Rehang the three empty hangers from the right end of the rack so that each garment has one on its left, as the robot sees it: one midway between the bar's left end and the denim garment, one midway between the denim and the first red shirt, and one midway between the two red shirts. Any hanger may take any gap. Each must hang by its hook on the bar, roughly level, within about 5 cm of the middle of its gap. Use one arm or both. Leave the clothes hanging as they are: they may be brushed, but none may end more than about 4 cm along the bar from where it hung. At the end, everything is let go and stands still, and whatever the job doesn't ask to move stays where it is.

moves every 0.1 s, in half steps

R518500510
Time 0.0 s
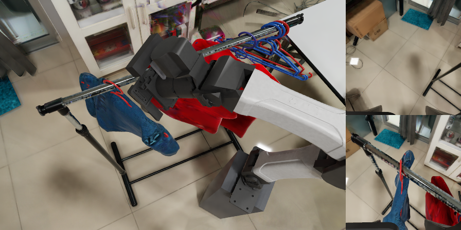C566 R488639326434567535547500588074 L426644217438569537549498587073

R534500517500502500500
R567500531500506500489
R592506538500504500489
R617522541498502495489
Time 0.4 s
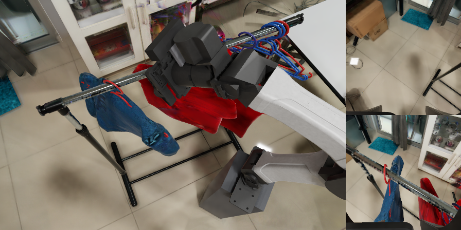C566 R497634334434561543555501584060 L426644217438569537549498587073

R630538540495498489494
R633546537492496488487
R630548529488492488495
R625548525487488491487
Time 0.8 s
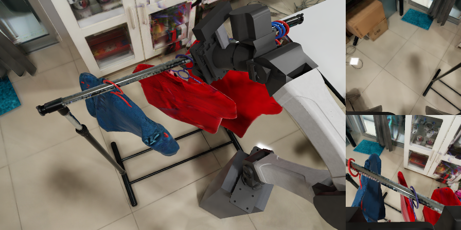C566 R521634346439560552564498577041 L426644217438569537549498587073

R620546523486486493495
R614540525488486497485
R608536530488486499494
R602524537492486501486
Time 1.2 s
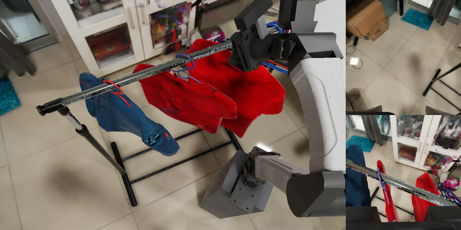C566 R541637354444563553568498573021 L426644217438569537549498587073

R599518539495486504495
R592518539495484504495
R585520538494484505505
R582524540494482505500
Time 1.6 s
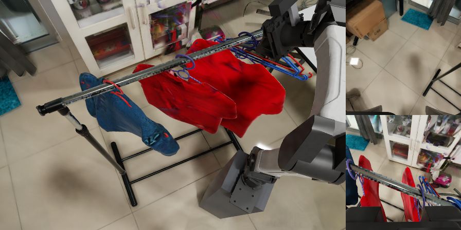C566 R563638366445564554569498573017 L426644217438569537549498587073

R581526543494484507500
R582528544494486507500
R580530545494488507500
R578530546494490507500
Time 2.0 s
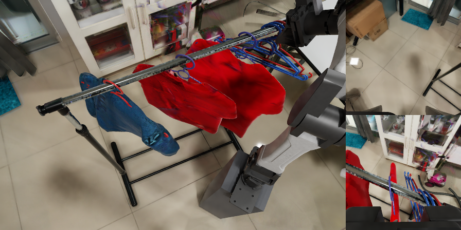C566 R579640376444564553567497574017 L426644217438569537549498587073

R575530545493490508500
R560530535493492510500
R544528524493492510500
R516526502492494510500
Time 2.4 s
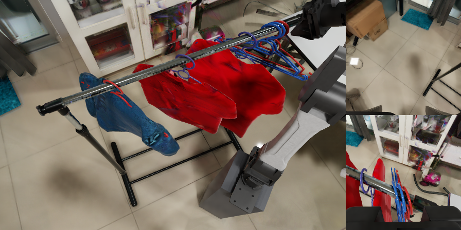C566 R591643385444564553566496575017 L426644217438569537549498587073

R499520494492494510500
R490518487492494510500
R491518489492496510500
R491518491492496510500
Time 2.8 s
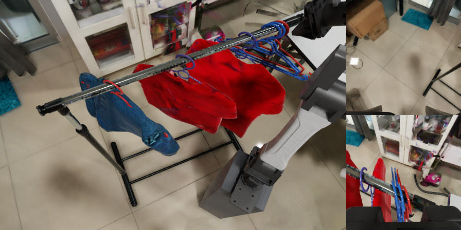C566 R591643384443564552565496576017 L426644217438569537549498587073

R494520492492498510500
R495518494493498508500
R498512495494498507500
R498506496
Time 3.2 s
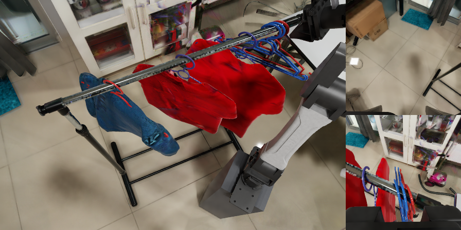C566 R591645384440563549564502577017 L426644217438569537549498587073

hold
hold
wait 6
R495510502501496497500
R488520503501490497500
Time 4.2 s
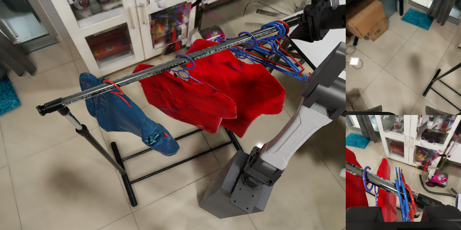C566 R590645383439563549564502577017 L426644217438569537549498587073

R482528508501490497500
R477534513500492500500
R472540515498494501500
R470540520
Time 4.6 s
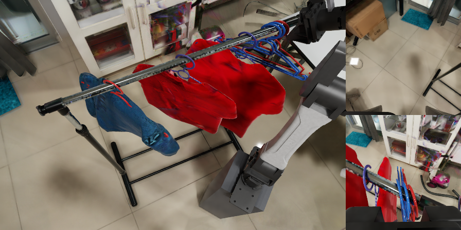C566 R588648384438563547561502579017 L426644217438569537549498587073

R470534522
R472528521
R472524517
R473520512
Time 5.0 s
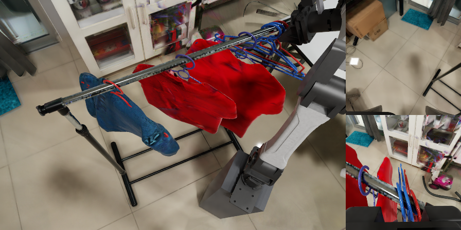C566 R585653386436563545560503580017 L426644217438569537549498587073

R479510507
R485500505
R491492504503502497494
R492492501503502497494
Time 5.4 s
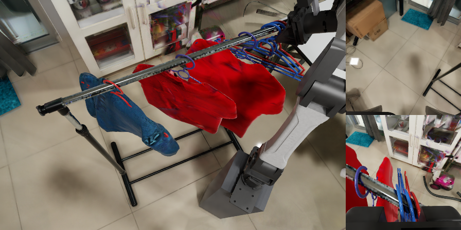C566 R584654387436562545560503580011 L426644217438569537549498587073

R491492500
R491492500
R490492498
R495492498
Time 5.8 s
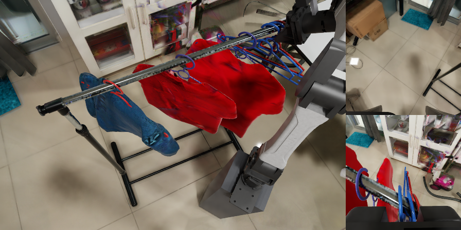C566 R583654387436562546560503580011 L426644217438569537549498587073

R499494498
R504500498501502497489
R504506498499500498489
R503506497
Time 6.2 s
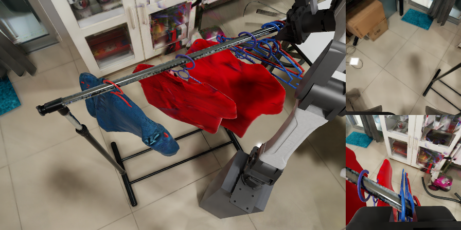C566 R582653387437562547561501580003 L426644217438569537549498587073

R502504499
R502504499
R502504499
R502504499
R502504499
R502504499
R502504499
R502504499
R502504499
R502504499
R502504499
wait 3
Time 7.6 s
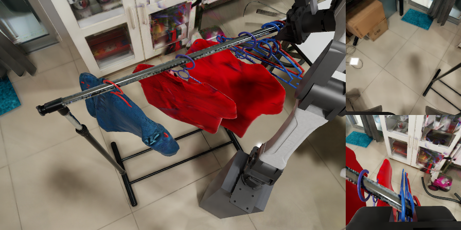C566 R582653387437562547560501580003 L426644217438569537549498587073

hold
R499488498502500499497
R497474497506498499497
R494462496508498499497
R490452493509498500497
R491446489511498500497
R493440484513498501497
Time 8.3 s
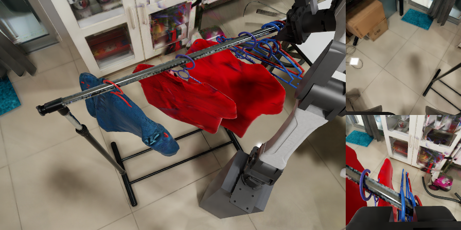C566 R582652387437563546560501580003 L426644217438569537549498587073

R498436481515496500497
R501436478516496502497
R508436474516498502497
R512438468517498503497
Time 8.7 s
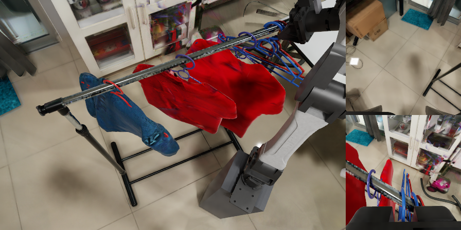C566 R583648385437562547558497582003 L426644217438569537549498587073

R516438458515498504497
R522440451512500503497
R522438446513500501497
R520432447519498498497
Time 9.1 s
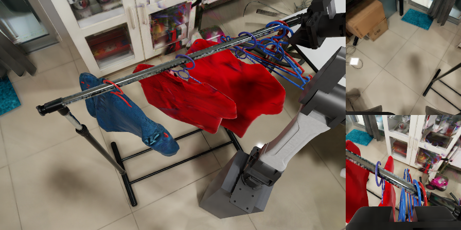C566 R589646377438562548559496581003 L426644217438569537549498587073

R518420437522500486497
R516410429524502476497
R508406420524506465497
R501414410517508459497
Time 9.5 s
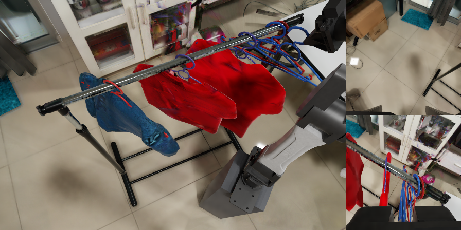C566 R593634367449565556559479578003 L426644217438569537549498587073

R493428402509514456497
R492434400504518456497
R484438397500526456497
R481434395501532458497
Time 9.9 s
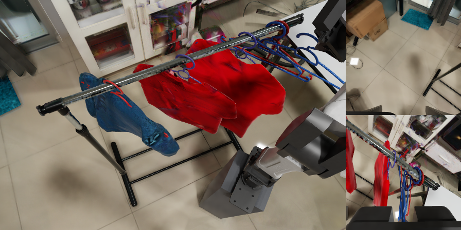C566 R591622352472573563556459572003 L426644217438569537549498587073

R465432393504536465497
R450430393509538472497
R434432398518536485497
R425432402525534497497
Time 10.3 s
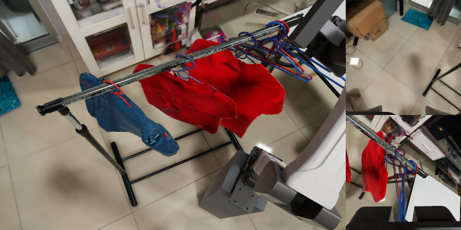C566 R582609335496570572555442560003 L426644217438569537549498587073

R413438410530522517497
R403440417534512531497
R392448426526494548497
R380458434520478559497
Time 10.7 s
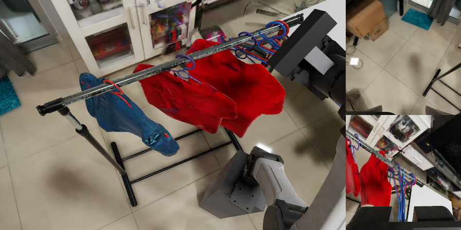C566 R567600322490556582559437550003 L426644217438569537549498587073

R384476443503468565497
R370490447490452566497
R364498447479442565497
R370500447470446560497
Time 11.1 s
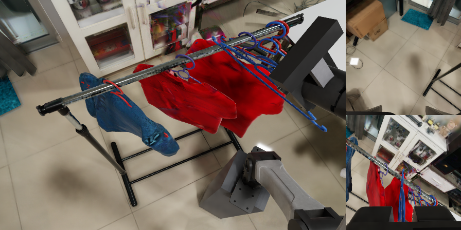C566 R551599316458553574559454566003 L426644217438569537549498587073

R375506451464448551497
R394504460469460538497
R389508467464462532497
R386514486462484524497
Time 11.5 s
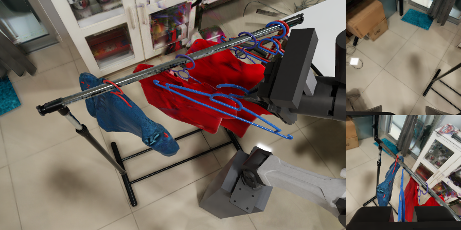C566 R534602306428555542534475591003 L426644217438569537549498587073

R373520500457496517497
R353532494459494512497
R350536493462498508497
R357538494471508509497
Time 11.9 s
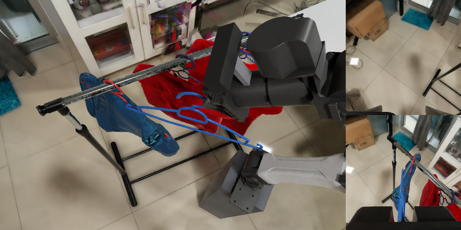C566 R514611306429566525527492596003 L426644217438569537549498587073

R363536494477512508497
R368536498484518509497
R374536502490520511497
R376534508493524514497
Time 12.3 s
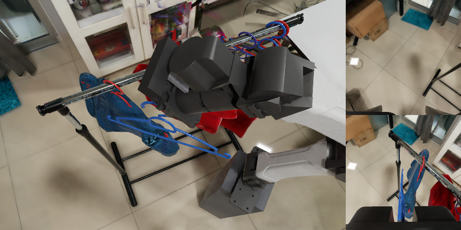C566 R496621306434571524531497595003 L426644217438569537549498587073

R380534511496526515497
R382530516498528516497
R384530520502528519497
R390526523503528521497
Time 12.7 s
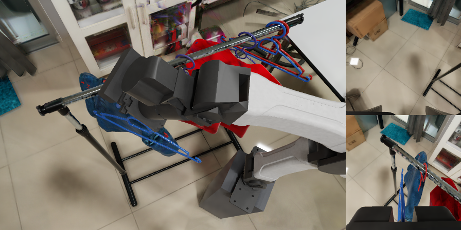C566 R481629308438571533541494591003 L426644217438569537549498587073

R393526524504526523497
R397522525504524523497
R400522526504522523497
R406520525503520521497
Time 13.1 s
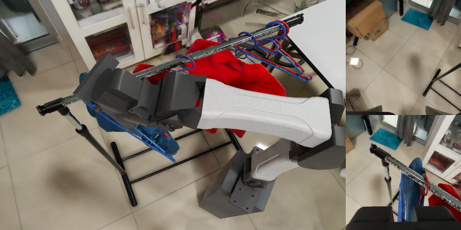C566 R470634313440568542550491586003 L426644217438569537549498587073

R411518527503516521497
R419512524501514522497
R423504524499512522497
R439492516499508522497
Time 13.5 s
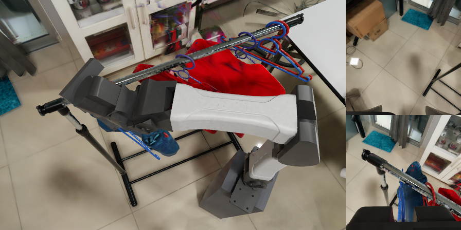C566 R460642317443566549556488582003 L426644217438569537549498587073

R453482508496504521497
R464472503496504521497
R470470501496502520497
R472474502495502518497
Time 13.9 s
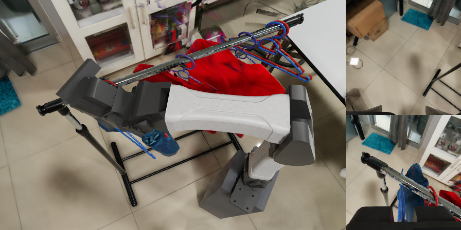C566 R458642318442564550557488581003 L426644217438569537549498587073

R473474499495502518497
R476476500494502516497
R482484499496500511497
R490496498496500506497
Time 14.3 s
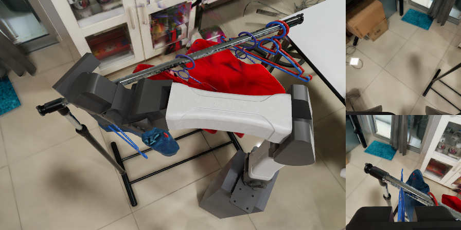C566 R456638319438560551559493580003 L426644217438569537549498587073

R496506495
R499510494
R500510496
R503508497
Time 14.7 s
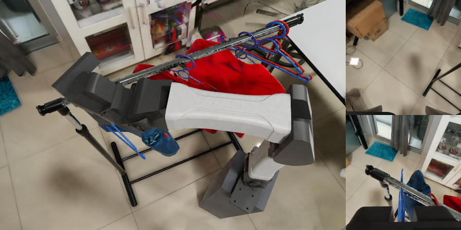C566 R455638318437560550559495580003 L426644217438569537549498587073

R503506497
R504506498
R504504500
R504504500
R504504500
R504504500
R504504500
R504504500
R504504498
R504504498
R493512508500498496497
R481518517502498495497
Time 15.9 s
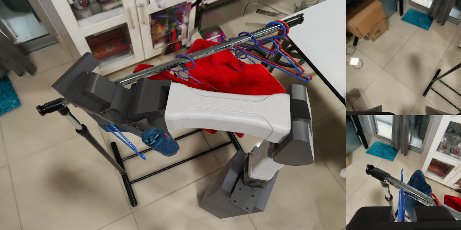C566 R455639319438560550559495580003 L426644217438569537549498587073

R470526527504500494497
R462522533505498496497
R457508531505498502497
R452492530506496508497
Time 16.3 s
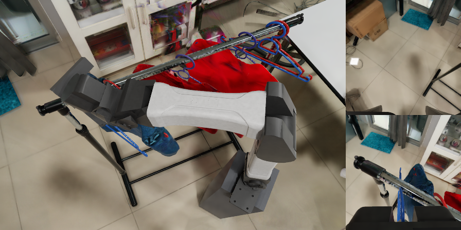C566 R452647322443566549559492580003 L426644217438569537549498587073

R451486529508496512497
R454494534507498510497
R462506528505498506497
R469516523504498505497
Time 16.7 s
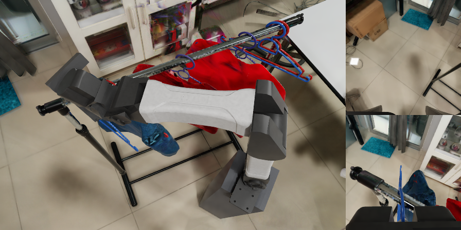C566 R447649326441563551560492580003 L426644217438569537549498587073

R475520513503496503497
R479520507504496505497
R485512505504496505497
R489510505505496502497
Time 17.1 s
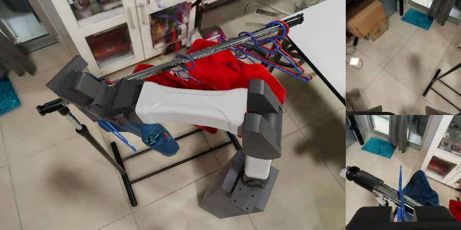C566 R446652327440563550560493580003 L426644217438569537549498587073

R491504504505496502497
R491502504
R493504503
R495502502
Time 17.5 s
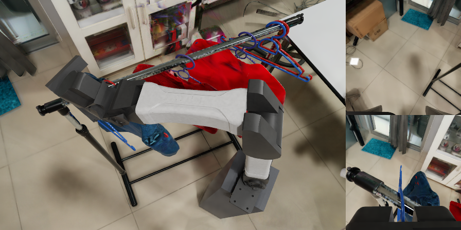C566 R445651327440562551559493580003 L426644217438569537549498587073

R495502502
R496504502
R498504501
R500504500
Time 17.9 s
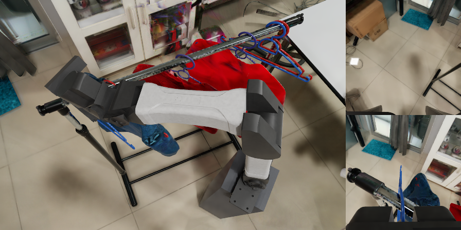C566 R444652327439561551559492581003 L426644217438569537549498587073

hold
hold
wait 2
R500500500500500500514
R500500500500500500514
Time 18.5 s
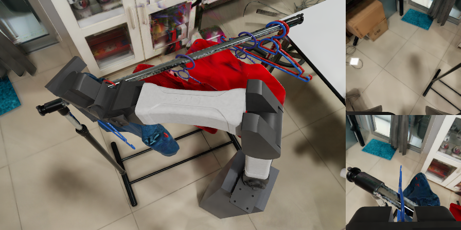C566 R444652327439561551559492581012 L426644217437569537549498587073

R500500500500500500513
hold
hold
hold
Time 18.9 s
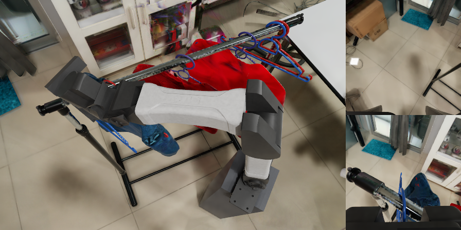C566 R444652327439561551559492581017 L426644217437569537549498587073

hold
R515488489
R530476478
R550460464497500499500
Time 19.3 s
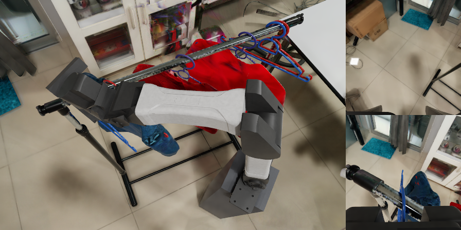C566 R446653327440562550558491581017 L426644217437569537549498587073

R567436454
R582420454494502505500
R593420458489506509500
R612442480487508506500
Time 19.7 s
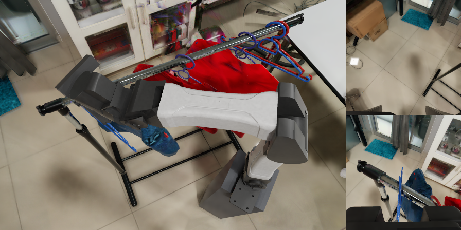C566 R455644322437560549558494581017 L426644217437569537549498587073

R624466497485506500500
R645484520486506498500
R660490539488508499500
R671492548492506497500
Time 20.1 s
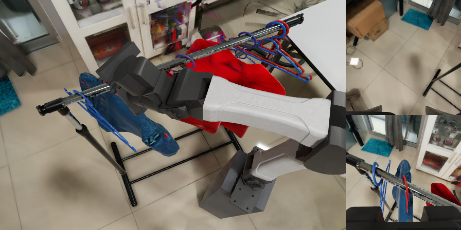C566 R476642328440563550563499577017 L426644217437569537549498587073

R668488547
R661490546497494499500
R659498542497492497500
R657504537496488495500
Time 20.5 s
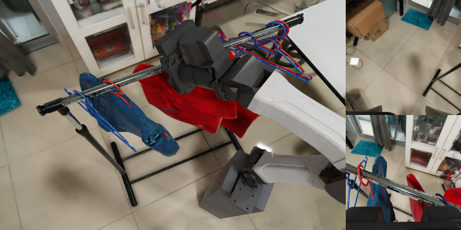C566 R504640341443562554569500572017 L426644217437569537549498587073

R650504531496486495500
R646506526496482495500
R640506522496480495500
R634506520497478497500
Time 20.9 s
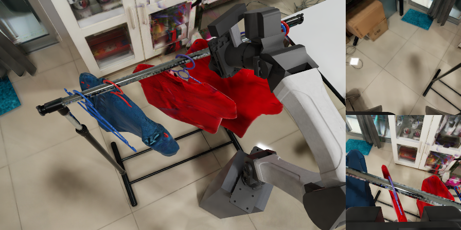C566 R532641353447563557573500568017 L426644217437569537549498587073

R629500523496476500500
R617492531499476503500
R606482535504476505500
R589480532506478504500
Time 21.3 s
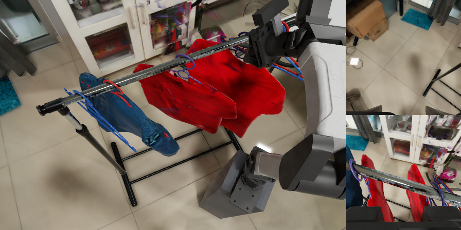C566 R556644362447565554572503569017 L426644217437569537549498587073

R582480531506480504500
R578484533505482502500
R580486536505486502500
R580490541504488500500
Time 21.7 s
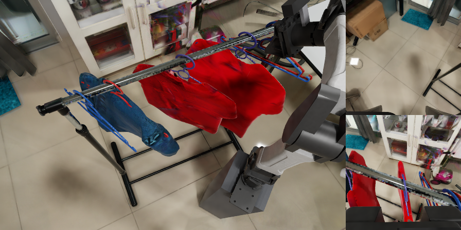C566 R572645371444564552570503572017 L426644217437569537549498587073

R580492545504490500500
R579494548504492500500
R580496550503494501500
R566494540503494501500
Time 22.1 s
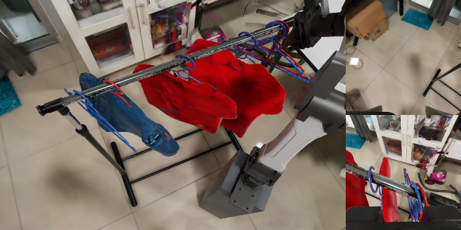C566 R588648381443564552568501573017 L426644217437569537549498587073

R552492532
R522486510
R503480497
R491478489
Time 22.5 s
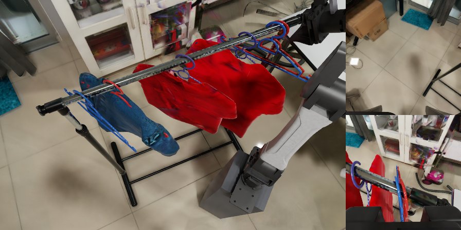C566 R593649385443563552567500574017 L426644217437569537549498587073

R491478491
R494480492
R495480494
R496482495
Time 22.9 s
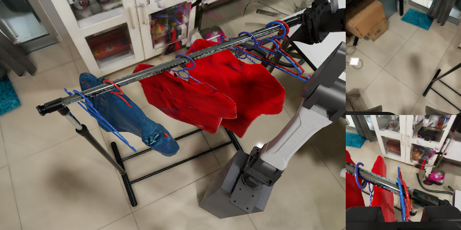C566 R593648384442563551567501574017 L426644217437569537549498587073

R498488495
R498494496
R499498498
hold
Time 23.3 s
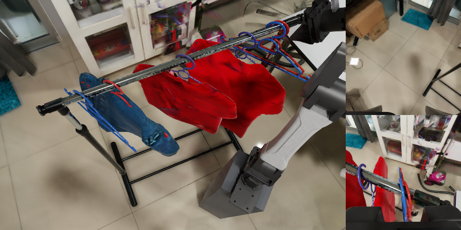C566 R592647384441563551567502575017 L426644217437569537549498587073

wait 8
R497508508500498500500
R494516516500496500500
R488524521
R482530528
R478536530
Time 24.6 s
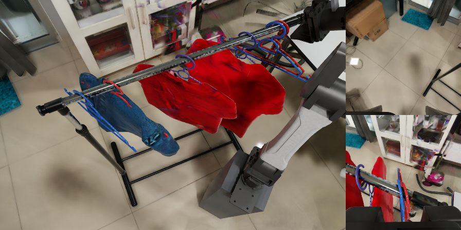C566 R592647385442562552566499575017 L426644217437569537549498587073

R470542527
R466544517495498502500
R468540512495500502500
R475532507
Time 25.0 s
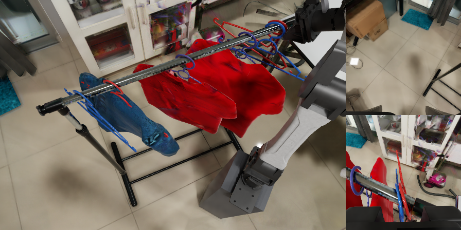C566 R589651388440562551565500576017 L426644217437569537549498587073

R480520505
R486508504497502499494
R488506503499500498494
R487506501
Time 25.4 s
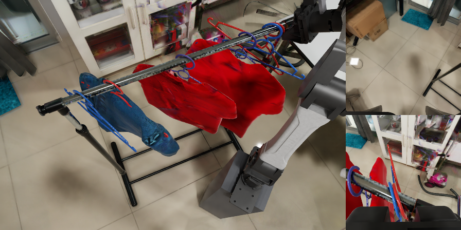C566 R588653388440562551565501576010 L426644217437569537549498587073

R487506501
R488506499
R491502500
hold
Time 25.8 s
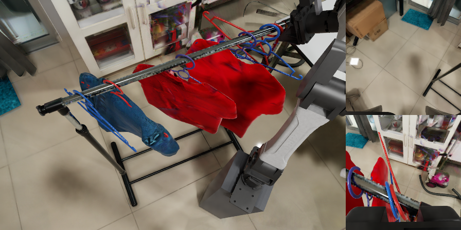C566 R586654388440563549565502576011 L426644217437569537549498587073

R502496499499502498489
R503496501501502497489
hold
hold
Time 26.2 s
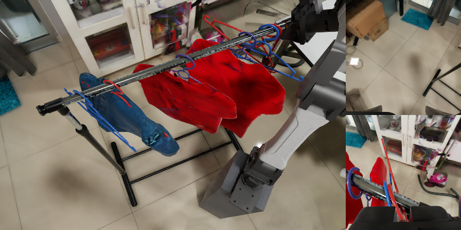C566 R586653388441563550566501575000 L426644217437569537549498587073

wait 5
R503498497
R505492496
R506488495
R508482494
R512478492500500500514
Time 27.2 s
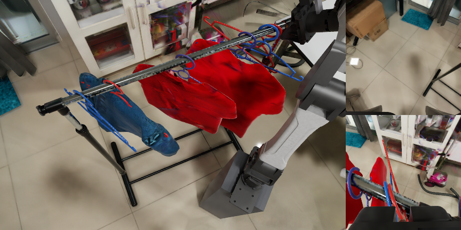C566 R586653388441563550566501575000 L426643217437569537549498587073

R514474492500500500506
R513472485500500500515
R515470476500500500505
R509470465498492501509
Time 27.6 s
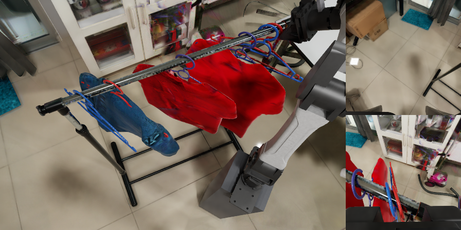C566 R587651387441564550565502576017 L426643217437569537549498587073

R500466456501484502500
R500468465501484502500
R497478473502488504500
R499484483500492504500
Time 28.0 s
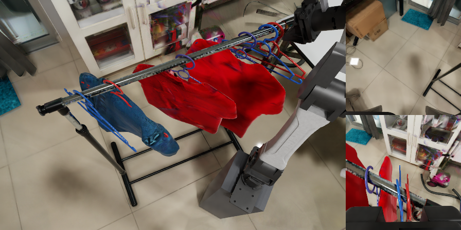C566 R586648383439565546561501579016 L426643217437569537549498587073

R501488488502496504500
R503488492
R506488495
R505488496
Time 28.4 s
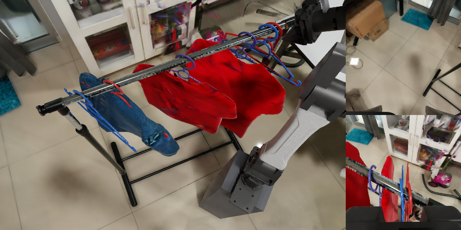C566 R586648382438565545560501580016 L426643217437569537549498587073

R504490498
hold
hold
R499504503
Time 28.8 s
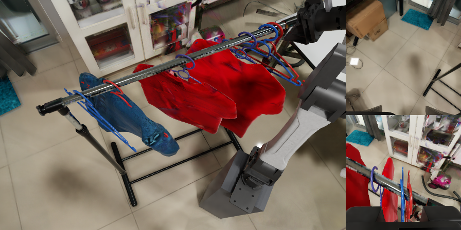C566 R586646382438563546560501580016 L426643217437569537549498587073

R502504504
R502504504
R502506504
R501506502
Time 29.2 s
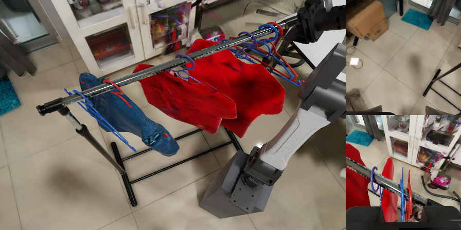C566 R586645382438563546560500580016 L426643217437569537549498587073

R501506502
R501506502
R501506502
R495518504498498501500
R490528507498494501500
R482536513498494501500
R477540517
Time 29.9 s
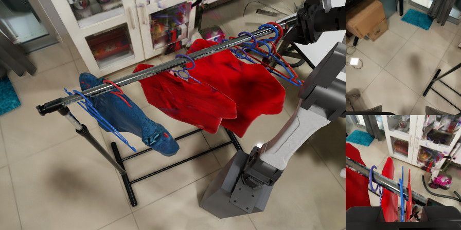C566 R586647382437563545559501581016 L426643217437569537549498587073

R471540519
R472534521
R473528519
R475522513
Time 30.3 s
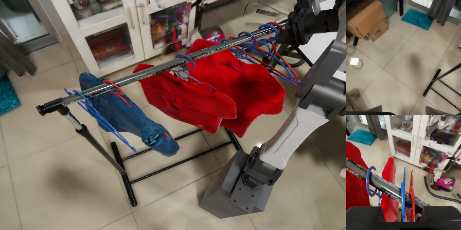C566 R582652385436563543557502582016 L426643217437569537549498587073

R480516509
R487506506
R493498503504502498495
R494496501502502499495
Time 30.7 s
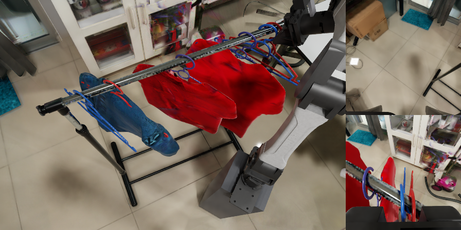C566 R581654386435563543557502582011 L426643217437569537549498587073

R493496499
R492496497
R492496497
R495494498
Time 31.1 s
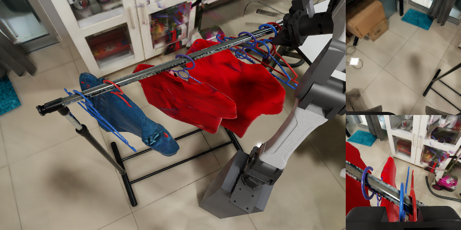C566 R581655386435563543558504581011 L426643217437569537549498587073

R496490500
R500488500503500497489
R500492500503500497489
hold
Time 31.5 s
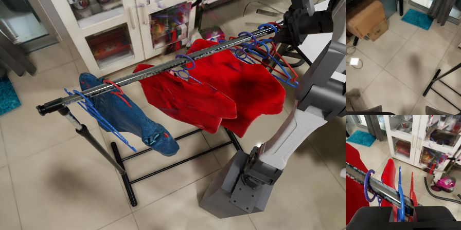C566 R580653386436562544558502581003 L426643217437569537549498587073

R502504499
R502504499
R502504499
R502504499
hold
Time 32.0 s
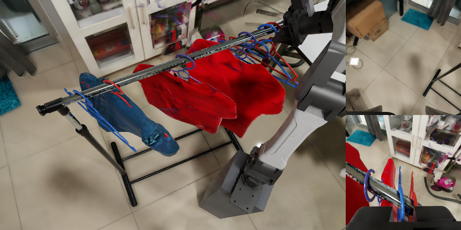C566 R580654386436563544558502581003 L426643217437569537549498587073

hold
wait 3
R500486500
R498472501504502498497
R497460499
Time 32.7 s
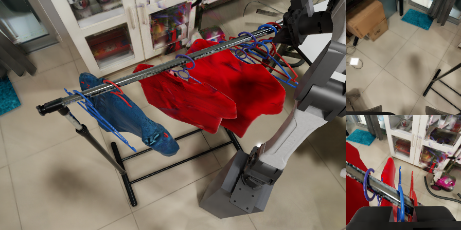C566 R580654386436563544558501581003 L426643217437569537549498587073

R498450496505504498497
R503448492505504498497
R507452486
R511458482
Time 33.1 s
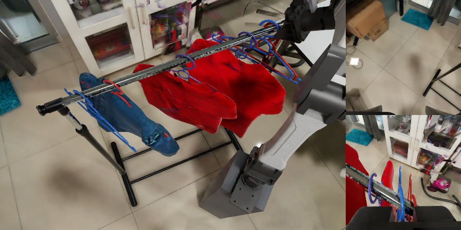C566 R580648385438563547558497581003 L426643217437569537549498587073

R516464477501504502497
R523466472
R531464466
R535460462504502500497
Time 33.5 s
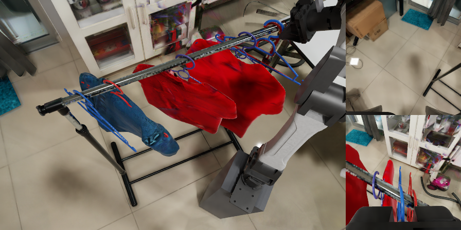C566 R582646383439563547560498580003 L426643217437569537549498587073

R536456459
R537454450507502497497
R536448444508502494497
R533440432511502486497
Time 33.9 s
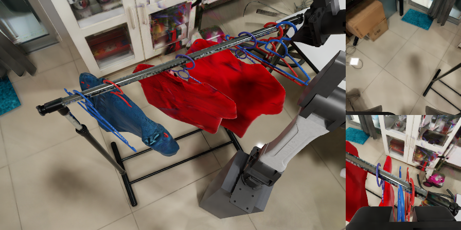C566 R589641376442564551562494578003 L426643217437569537549498587073

R532434424512504479497
R526432416512506468497
R519436406510510463497
R510446397503512459497
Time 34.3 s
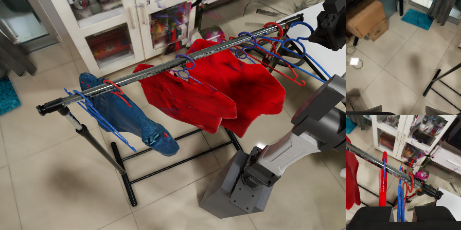C566 R593629364456567560563474574003 L426643217437569537549498587073

R507452394499516459497
R502456392498520457497
R498458389495524456497
R485458384499528459497
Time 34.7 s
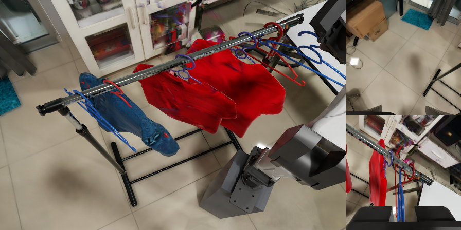C566 R590618348480571568559454566003 L426643217437569537549498587073

R473454383501530462497
R454460385507528471497
R441464388510524478497
R429476392516514491497
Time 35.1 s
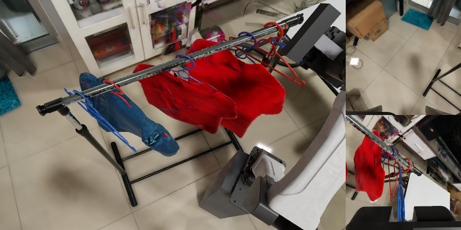C566 R580607330501563577552434553003 L426643217437569537549498587073

R424482396519506503497
R416498402518490520497
R405510411515470533497
R418522430504462542497
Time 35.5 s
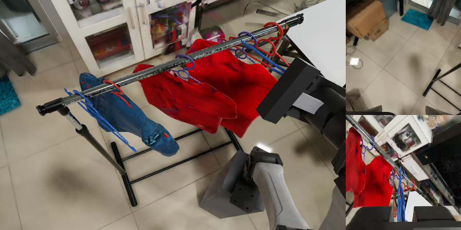C566 R562603313481549585545427551003 L426643217437569537549498587073

R451522445495478542497
R458530471483478536497
R456534480476474530497
R457532488474476525497
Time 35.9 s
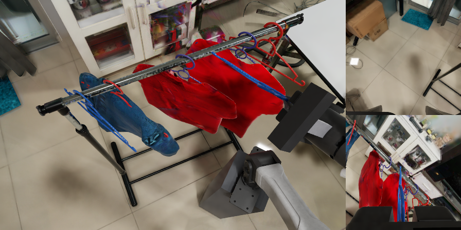C566 R555606307459546579547437562003 L426643217437569537549498587073

R455532494472474521497
R440544507465470516497
R425554523458468514497
R409562546456476509497
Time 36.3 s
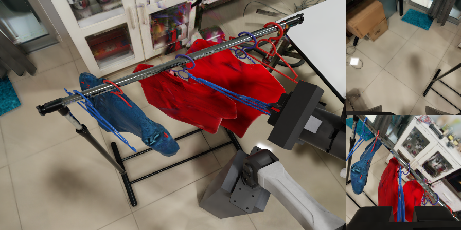C566 R548614307443554562538451578003 L426643217437569537549498587073

R389564561454476505497
R389558574462494504497
R400550585471512504497
R403540581480518509497
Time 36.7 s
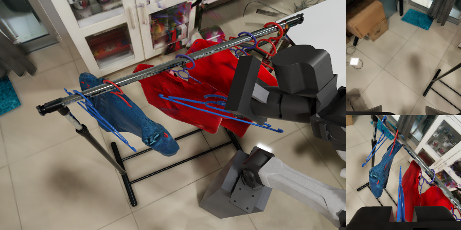C566 R532626316439567542529469591003 L426643217437569537549498587073

R405532576484522514497
R408526574485528520497
R412526573486532522497
R416526571485534524497
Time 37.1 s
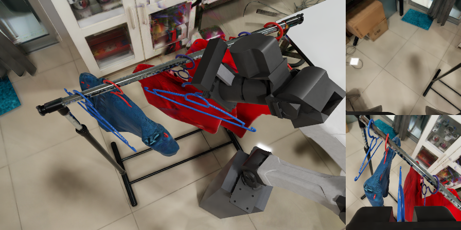C566 R520632325439567543540479589003 L426643217437569537549498587073

R417524568487532524497
R422524566487530524497
R426522560490526522497
R433520555491522519497
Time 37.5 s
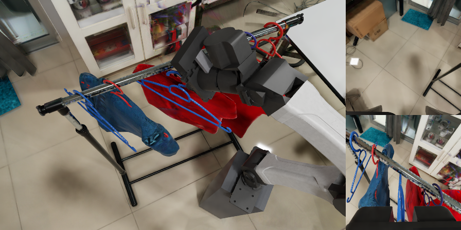C566 R510637333439565546553489584003 L426643217437569537549498587073

R437522550491518515497
R456516538494512511497
R471512524496508506497
R484508514497506503497
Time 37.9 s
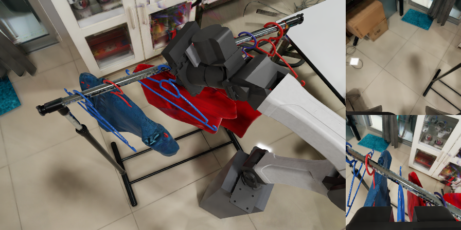C566 R504638338438562548557493582003 L426643217437569537549498587073

R488508512
R491510509
R493512508
R494512507
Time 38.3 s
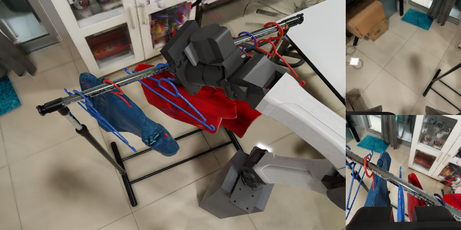C566 R503639338439562549558494581003 L426643217437569537549498587073

R495508504
R497504503
R498500501
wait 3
R490504507
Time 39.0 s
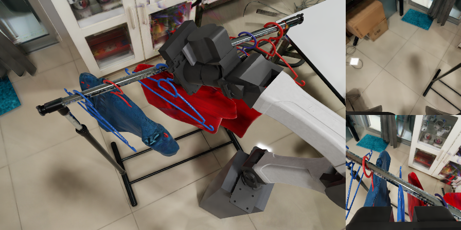C566 R503640339439563549559495581003 L426643217437569537549498587073

R479510516501498497497
R470514522
R468514526
R468506526
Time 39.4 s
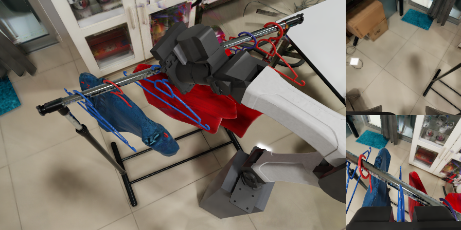C566 R499644342441565547558495581003 L426643217437569537549498587073

R468502526506498504497
R469502525506498504497
R471506524506498504497
R472510521
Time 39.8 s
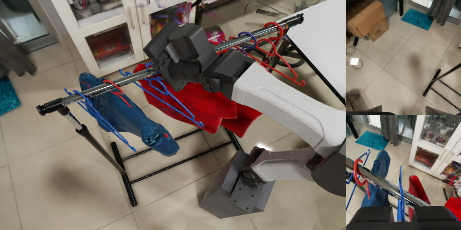C566 R495647345440564547558494581003 L426643217437569537549498587073

R476512520
R481520515
R487528510
R494532505
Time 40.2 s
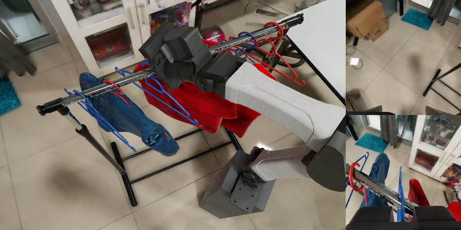C566 R492649347439563548558494581003 L426643217437569537549498587073

R497532503
R499520503
R497510503
R497502503
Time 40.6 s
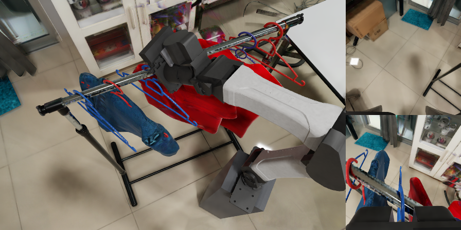C566 R492652347439563548558494581003 L426643217437569537549498587073

hold
R501504502
R500506500
R502506499
R502506499
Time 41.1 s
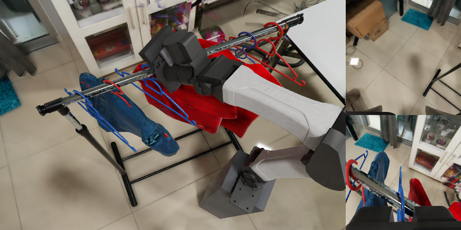C566 R491652347439563548558494581003 L426643217437569537549498587073

R502504499
hold
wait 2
R502500499499500498514
R502500499499500498514
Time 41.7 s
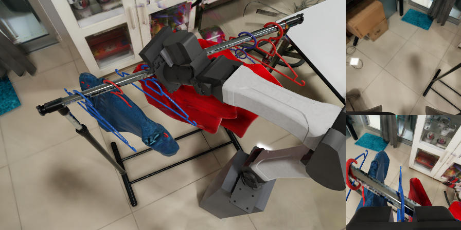C566 R491653347439563548558494581012 L426643217437569537549498587073

R500500500499500498513
hold
hold
hold
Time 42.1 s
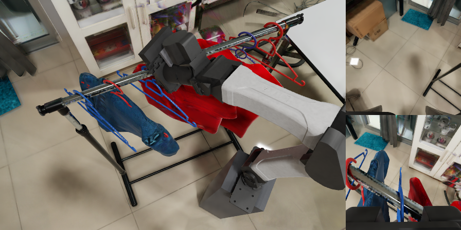C566 R491653348439563548558494581016 L426643217437569537549498587073

R502496499
R515482489
R528470479
R548452465
R562434457
R574428460499502507500
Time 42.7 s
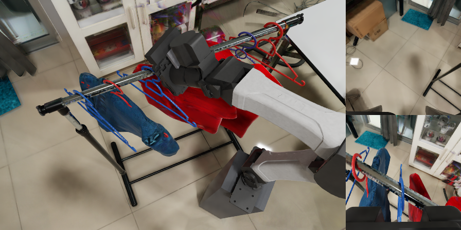C566 R497649343440564548558493581016 L426643217437569537549498587073

R581436466493504508500
R595454486488504508500
R601468496485502507500
R619480510489498505500
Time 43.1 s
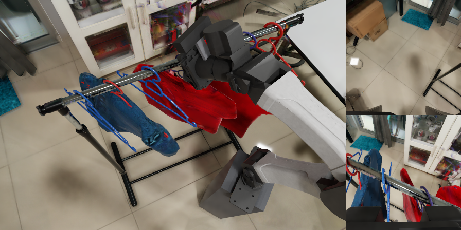C566 R513642345442563552565498576016 L426643217437569537549498587073

R629484518493494503500
R635484527495490504500
R633482532498486505500
R625486538501482506500
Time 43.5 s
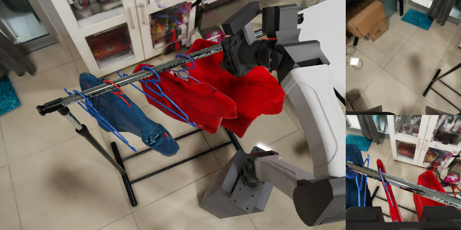C566 R540641354448565555572499569016 L426643217437569537549498587073

R620494542501480506500
R608498539501478508500
R597494540503480507500
R584490541508480507500
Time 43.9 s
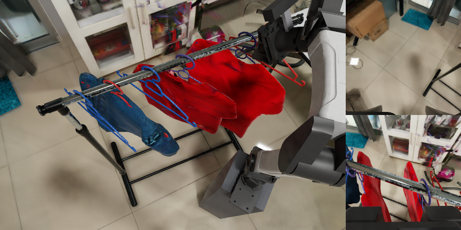C566 R562644364447567552571502570016 L426643217437569537549498587073

R579490543508482507500
R578494546508484507500
R580498550507488506500
R580500551505490506500
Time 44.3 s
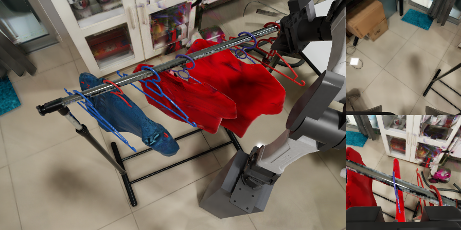C566 R577645374444566551568501573016 L426643217437569537549498587073

R581500553505490506500
R568498544505492506500
R556496532505494506500
R525492511503496507500
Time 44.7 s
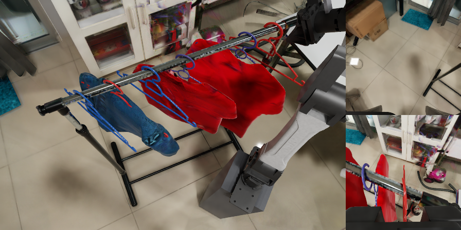C566 R590648383444566550566500575016 L426643217437569537549498587073

R507486501504496509500
R497486493504498509500
R496486495504498509500
R499486498503500507500
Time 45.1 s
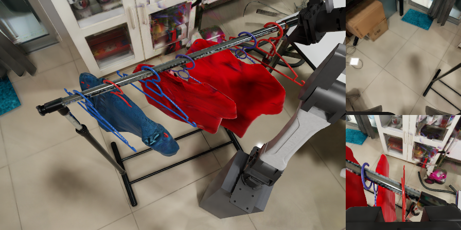C566 R590648383442565549565501576016 L426643217437569537549498587073

R501486497503500507500
R502488499502502505500
R502494499
hold
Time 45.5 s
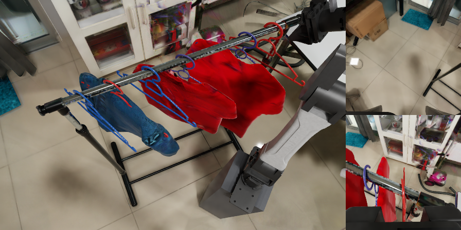C566 R590646382441563550565501576016 L426643217437569537549498587073

hold
hold
hold
R501512508498496501500
R501522517498492501500
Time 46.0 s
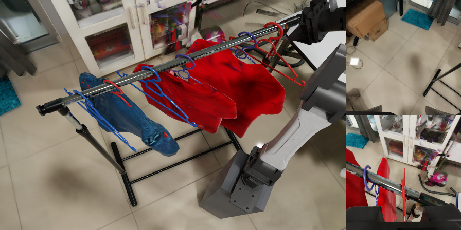C566 R590646383440563550565502576016 L426643217437569537549498587073

R495528522500492500500
R483528521
R478522519
R472524521
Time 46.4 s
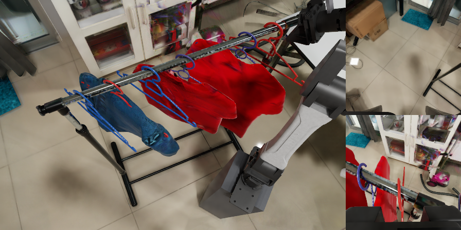C566 R590650385438563548563503577016 L426643217437569537549498587073

R472524521
R475520522
R484510518
R489502514
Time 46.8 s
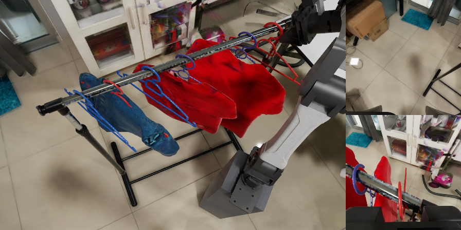C566 R587654387437563547562504578016 L426643217437569537549498587073

R493498510503502497494
R494498507503502497494
R494498505
R494498505
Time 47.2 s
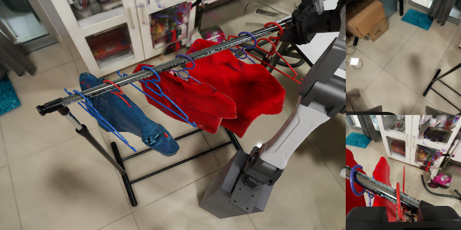C566 R587654388438562547563504578011 L426643217437569537549498587073

R493498503
R494494501
R500490500
R504488498502500495489
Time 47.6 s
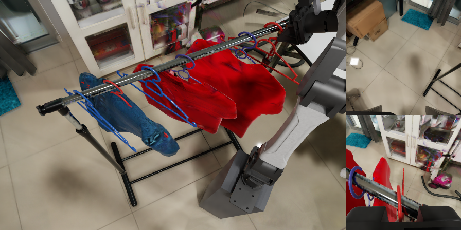C566 R585654388438562548563503578007 L426643217437569537549498587073

R504492498502500495489
R504498498
hold
hold
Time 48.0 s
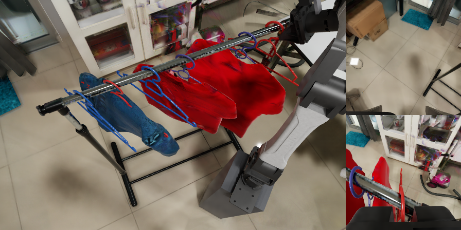C566 R586654388439563548563502578003 L426643217437569537549498587073

hold
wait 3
R500484500503500501497
R501470502504502500497
R500460500506502499497
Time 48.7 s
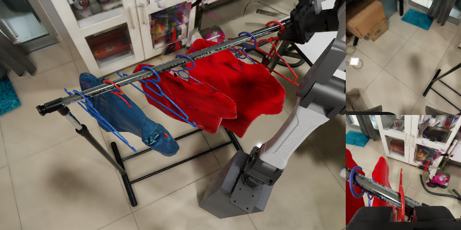C566 R586653388439563548563501578003 L426643217437569537549498587073

R502452499506504499497
R506452493506504499497
R508458488
R511468480
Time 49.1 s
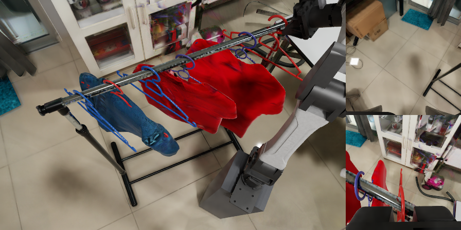C566 R586647388441562551563496577003 L426643217437569537549498587073

R513472476500504504497
R521470473502504505497
R526468471504502505497
R529466467504502505497
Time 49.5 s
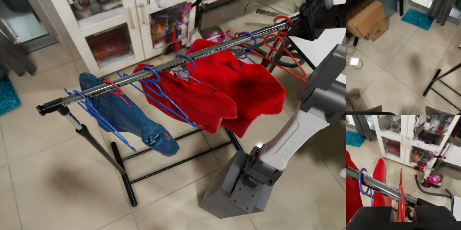C566 R590645385443563552565496576003 L426643217437569537549498587073

R527464463506500504497
R530462456507500506497
R532460450509500505497
R536454438511502500497
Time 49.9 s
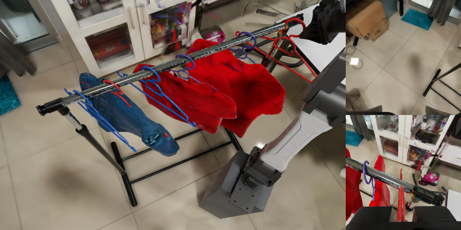C566 R595642380444563554566495575003 L426643217437569537549498587073

R538452428512504492497
R527448415510506484497
R520452403508508479497
R500458388502512475497
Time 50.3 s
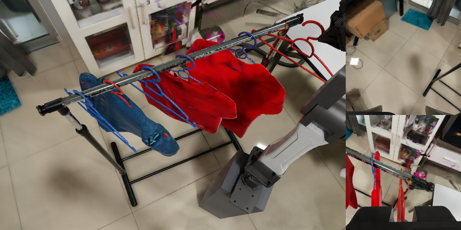C566 R601632367455563563569480570003 L426643217437569537549498587073

R490464381498516472497
R474460380497520469497
R463456380498522466497
R451460382498522466497
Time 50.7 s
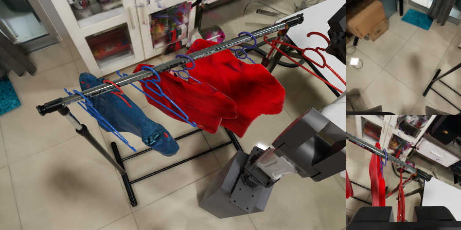C566 R595621348475567570567460562003 L426643217437569537549498587073

R443468383498526466497
R435490386496524471497
R430504389494520472497
R435522409493510484497
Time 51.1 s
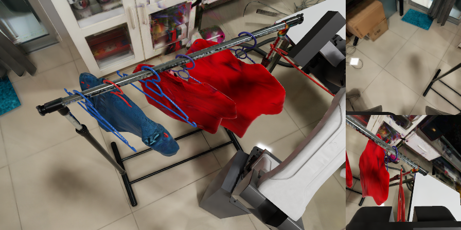C566 R581614330496564576559440554003 L426643217437569537549498587073

R444532424491504491497
R457544454485500505497
R464554479481494515497
R469554505477492526497
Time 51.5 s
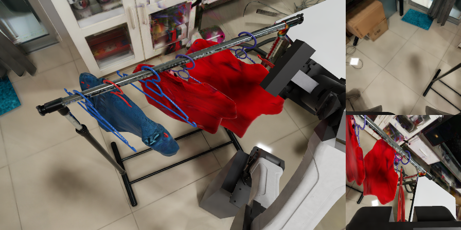C566 R572616322494564577553437557003 L426643217437569537549498587073

R471552518477492532497
R465552549474486545497
R459556575468480556497
R455558599467476563497
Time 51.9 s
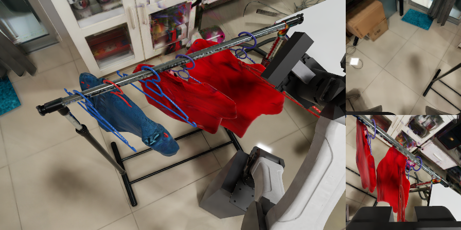C566 R568623328478570568558454567003 L426643217437569537549498587073

R455554608472476565497
R454544607483480558497
R453534600489482553497
R450530593492484545497
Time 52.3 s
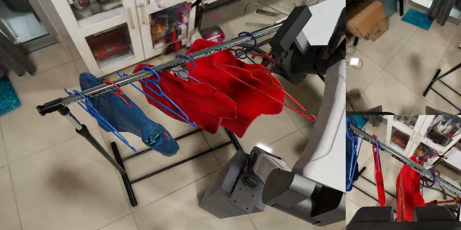C566 R563631343453570555559478578003 L426643217437569537549498587073

R451530590492486541497
R450534584492490536497
R452534579492492532497
R454532569494494527497
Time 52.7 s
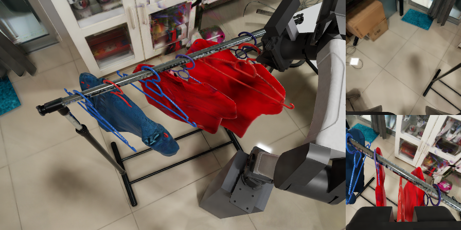C566 R557635354441564549556488582003 L426643217437569537549498587073

R456530564495496522497
R470524546495498518497
R482518532493500514497
R492514521492502512497
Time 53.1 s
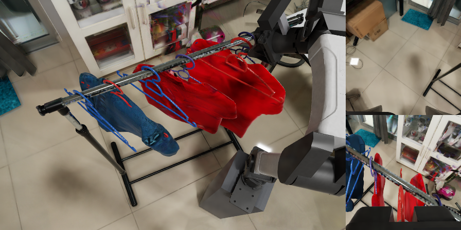C566 R553637359438562549555489583003 L426643217437569537549498587073

R493516514492502512497
R492516512492500510497
R492516510492500510497
R493516508493500510497
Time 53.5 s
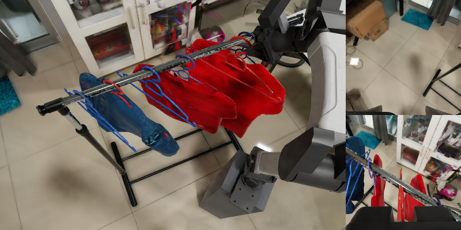C566 R553638361437561548556492583003 L426643217437569537549498587073

R495510502494500507497
R496504500
R500500500
hold
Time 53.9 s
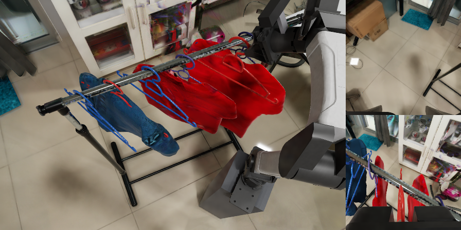C566 R552639361435560547556495583003 L426643217437569537549498587073

hold
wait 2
R491504509501500497497
R481510515
R472516521503500497497
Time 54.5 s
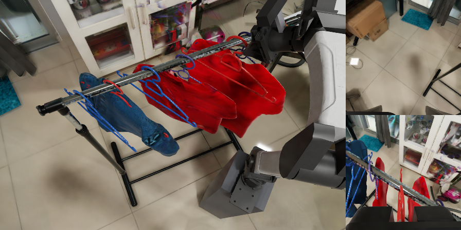C566 R550639362434559546554495584003 L426643217437569537549498587073

R472524526
R477526528502504495497
R481526531501506493497
R485526531503506492497
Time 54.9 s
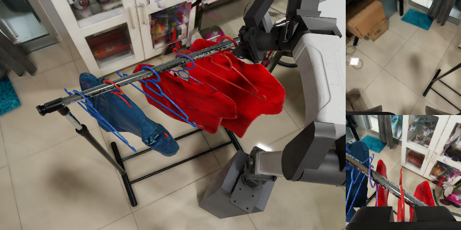C566 R544642364433559545552495585003 L426643217437569537549498587073

R487528530501508493497
R491530528501508493497
R492532526502508495497
R495532524504506494497
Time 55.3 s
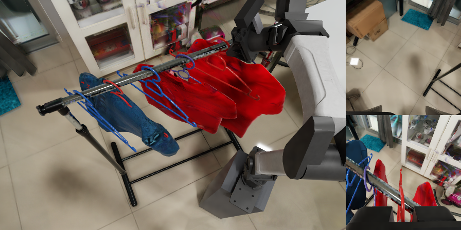C566 R541646367433559545553496585003 L426643217437569537549498587073

R500532520504506494497
R503532516504506494497
R506534513504506494497
R507524510502506495497
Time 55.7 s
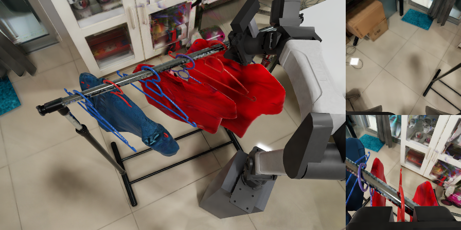C566 R540651368433559545554496584003 L426643217437569537549498587073

R507514510502504495497
R507504510504504494497
R506506508502504495497
R507506506501504493497
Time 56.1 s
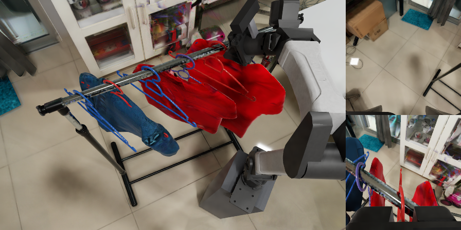C566 R540652369434559546554495584003 L426643217437569537549498587073

R506506504501504493497
R506506504500504496497
R503504503
R503504501
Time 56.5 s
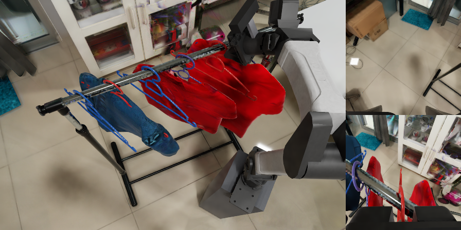C566 R541652369436560548555493583003 L426643217437569537549498587073

hold
hold
hold
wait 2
R499498498500498500514
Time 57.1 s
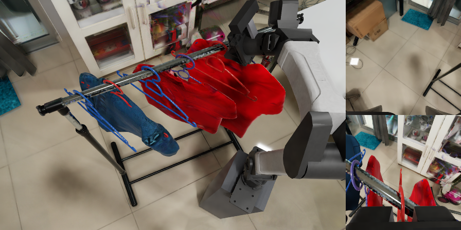C566 R541653369436560548555493583003 L426643217437569537549498587073

R499498498500498500514
R499498498500498500513
hold
hold
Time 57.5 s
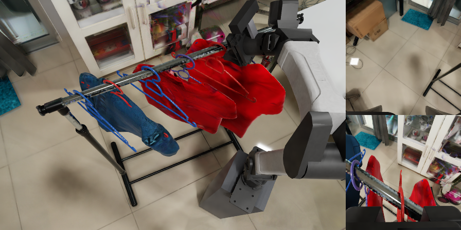C566 R541653369436560548555493583016 L426643217437569537549498587073

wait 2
R512488488500500500505
R524476480500500500505
R539460465500498500509
R551442457503498501506
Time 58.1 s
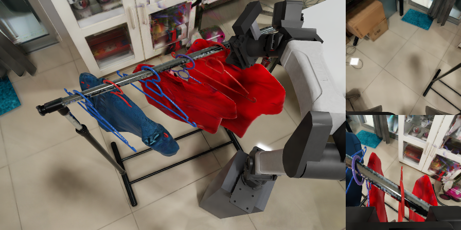C566 R544652367437562546556496583026 L426643217437569537549498587073

R547428454507498501514
R537428450507494501510
R530434445505492502518
R529440443503494501511
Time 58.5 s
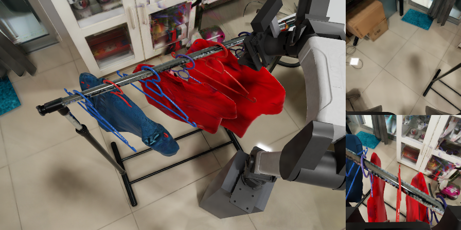C566 R552644362437561548557494582048 L426643217437569537549498587073

R530442440503494501519
R529440438503494501511
R523444444503494503513
R516450449503494503505
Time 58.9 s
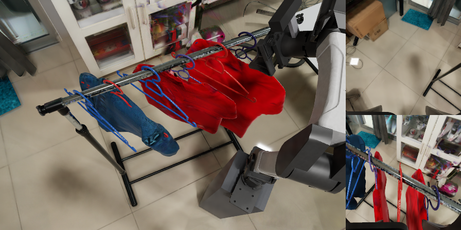C566 R558638356437561548557494582068 L426643217437569537549498587073

R504464461503494503500
R496472471503494501500
R494478481503496501500
R496478486
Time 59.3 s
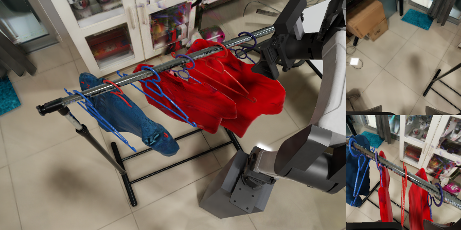C566 R559636353436562546555495583070 L426643217437569537549498587073

R499478492507498501500
R499478494507498501500
R500480496507500501500
R498486496
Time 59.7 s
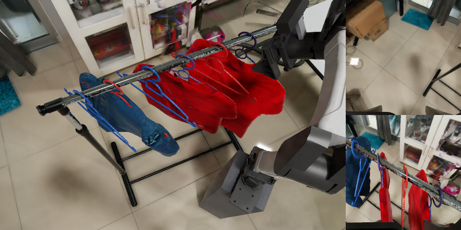C566 R558634352435560547555494583070 L426643217437569537549498587073

R498492496
hold
hold
hold
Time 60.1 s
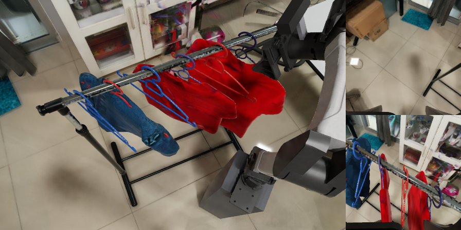C566 R558633352435560548555493583070 L426643217437569537549498587073

hold
hold
hold
hold
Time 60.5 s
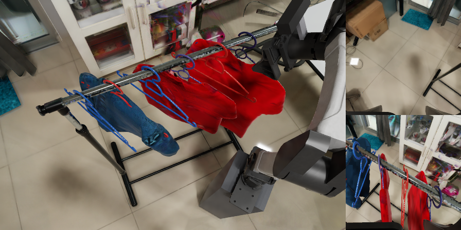C566 R558633352435560548555493583070 L426643217437569537549498587073

hold
hold
hold
hold
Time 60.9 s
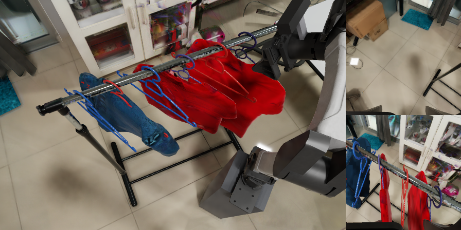C566 R558633352435560548555493583070 L426643217437569537549498587073

hold
hold
hold
hold
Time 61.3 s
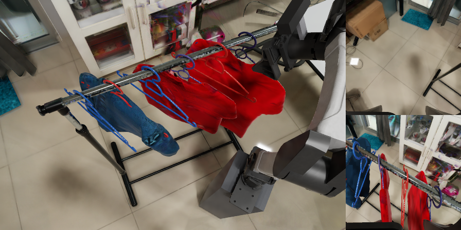C566 R558633352435560548555493583070 L426643217437569537549498587073

done
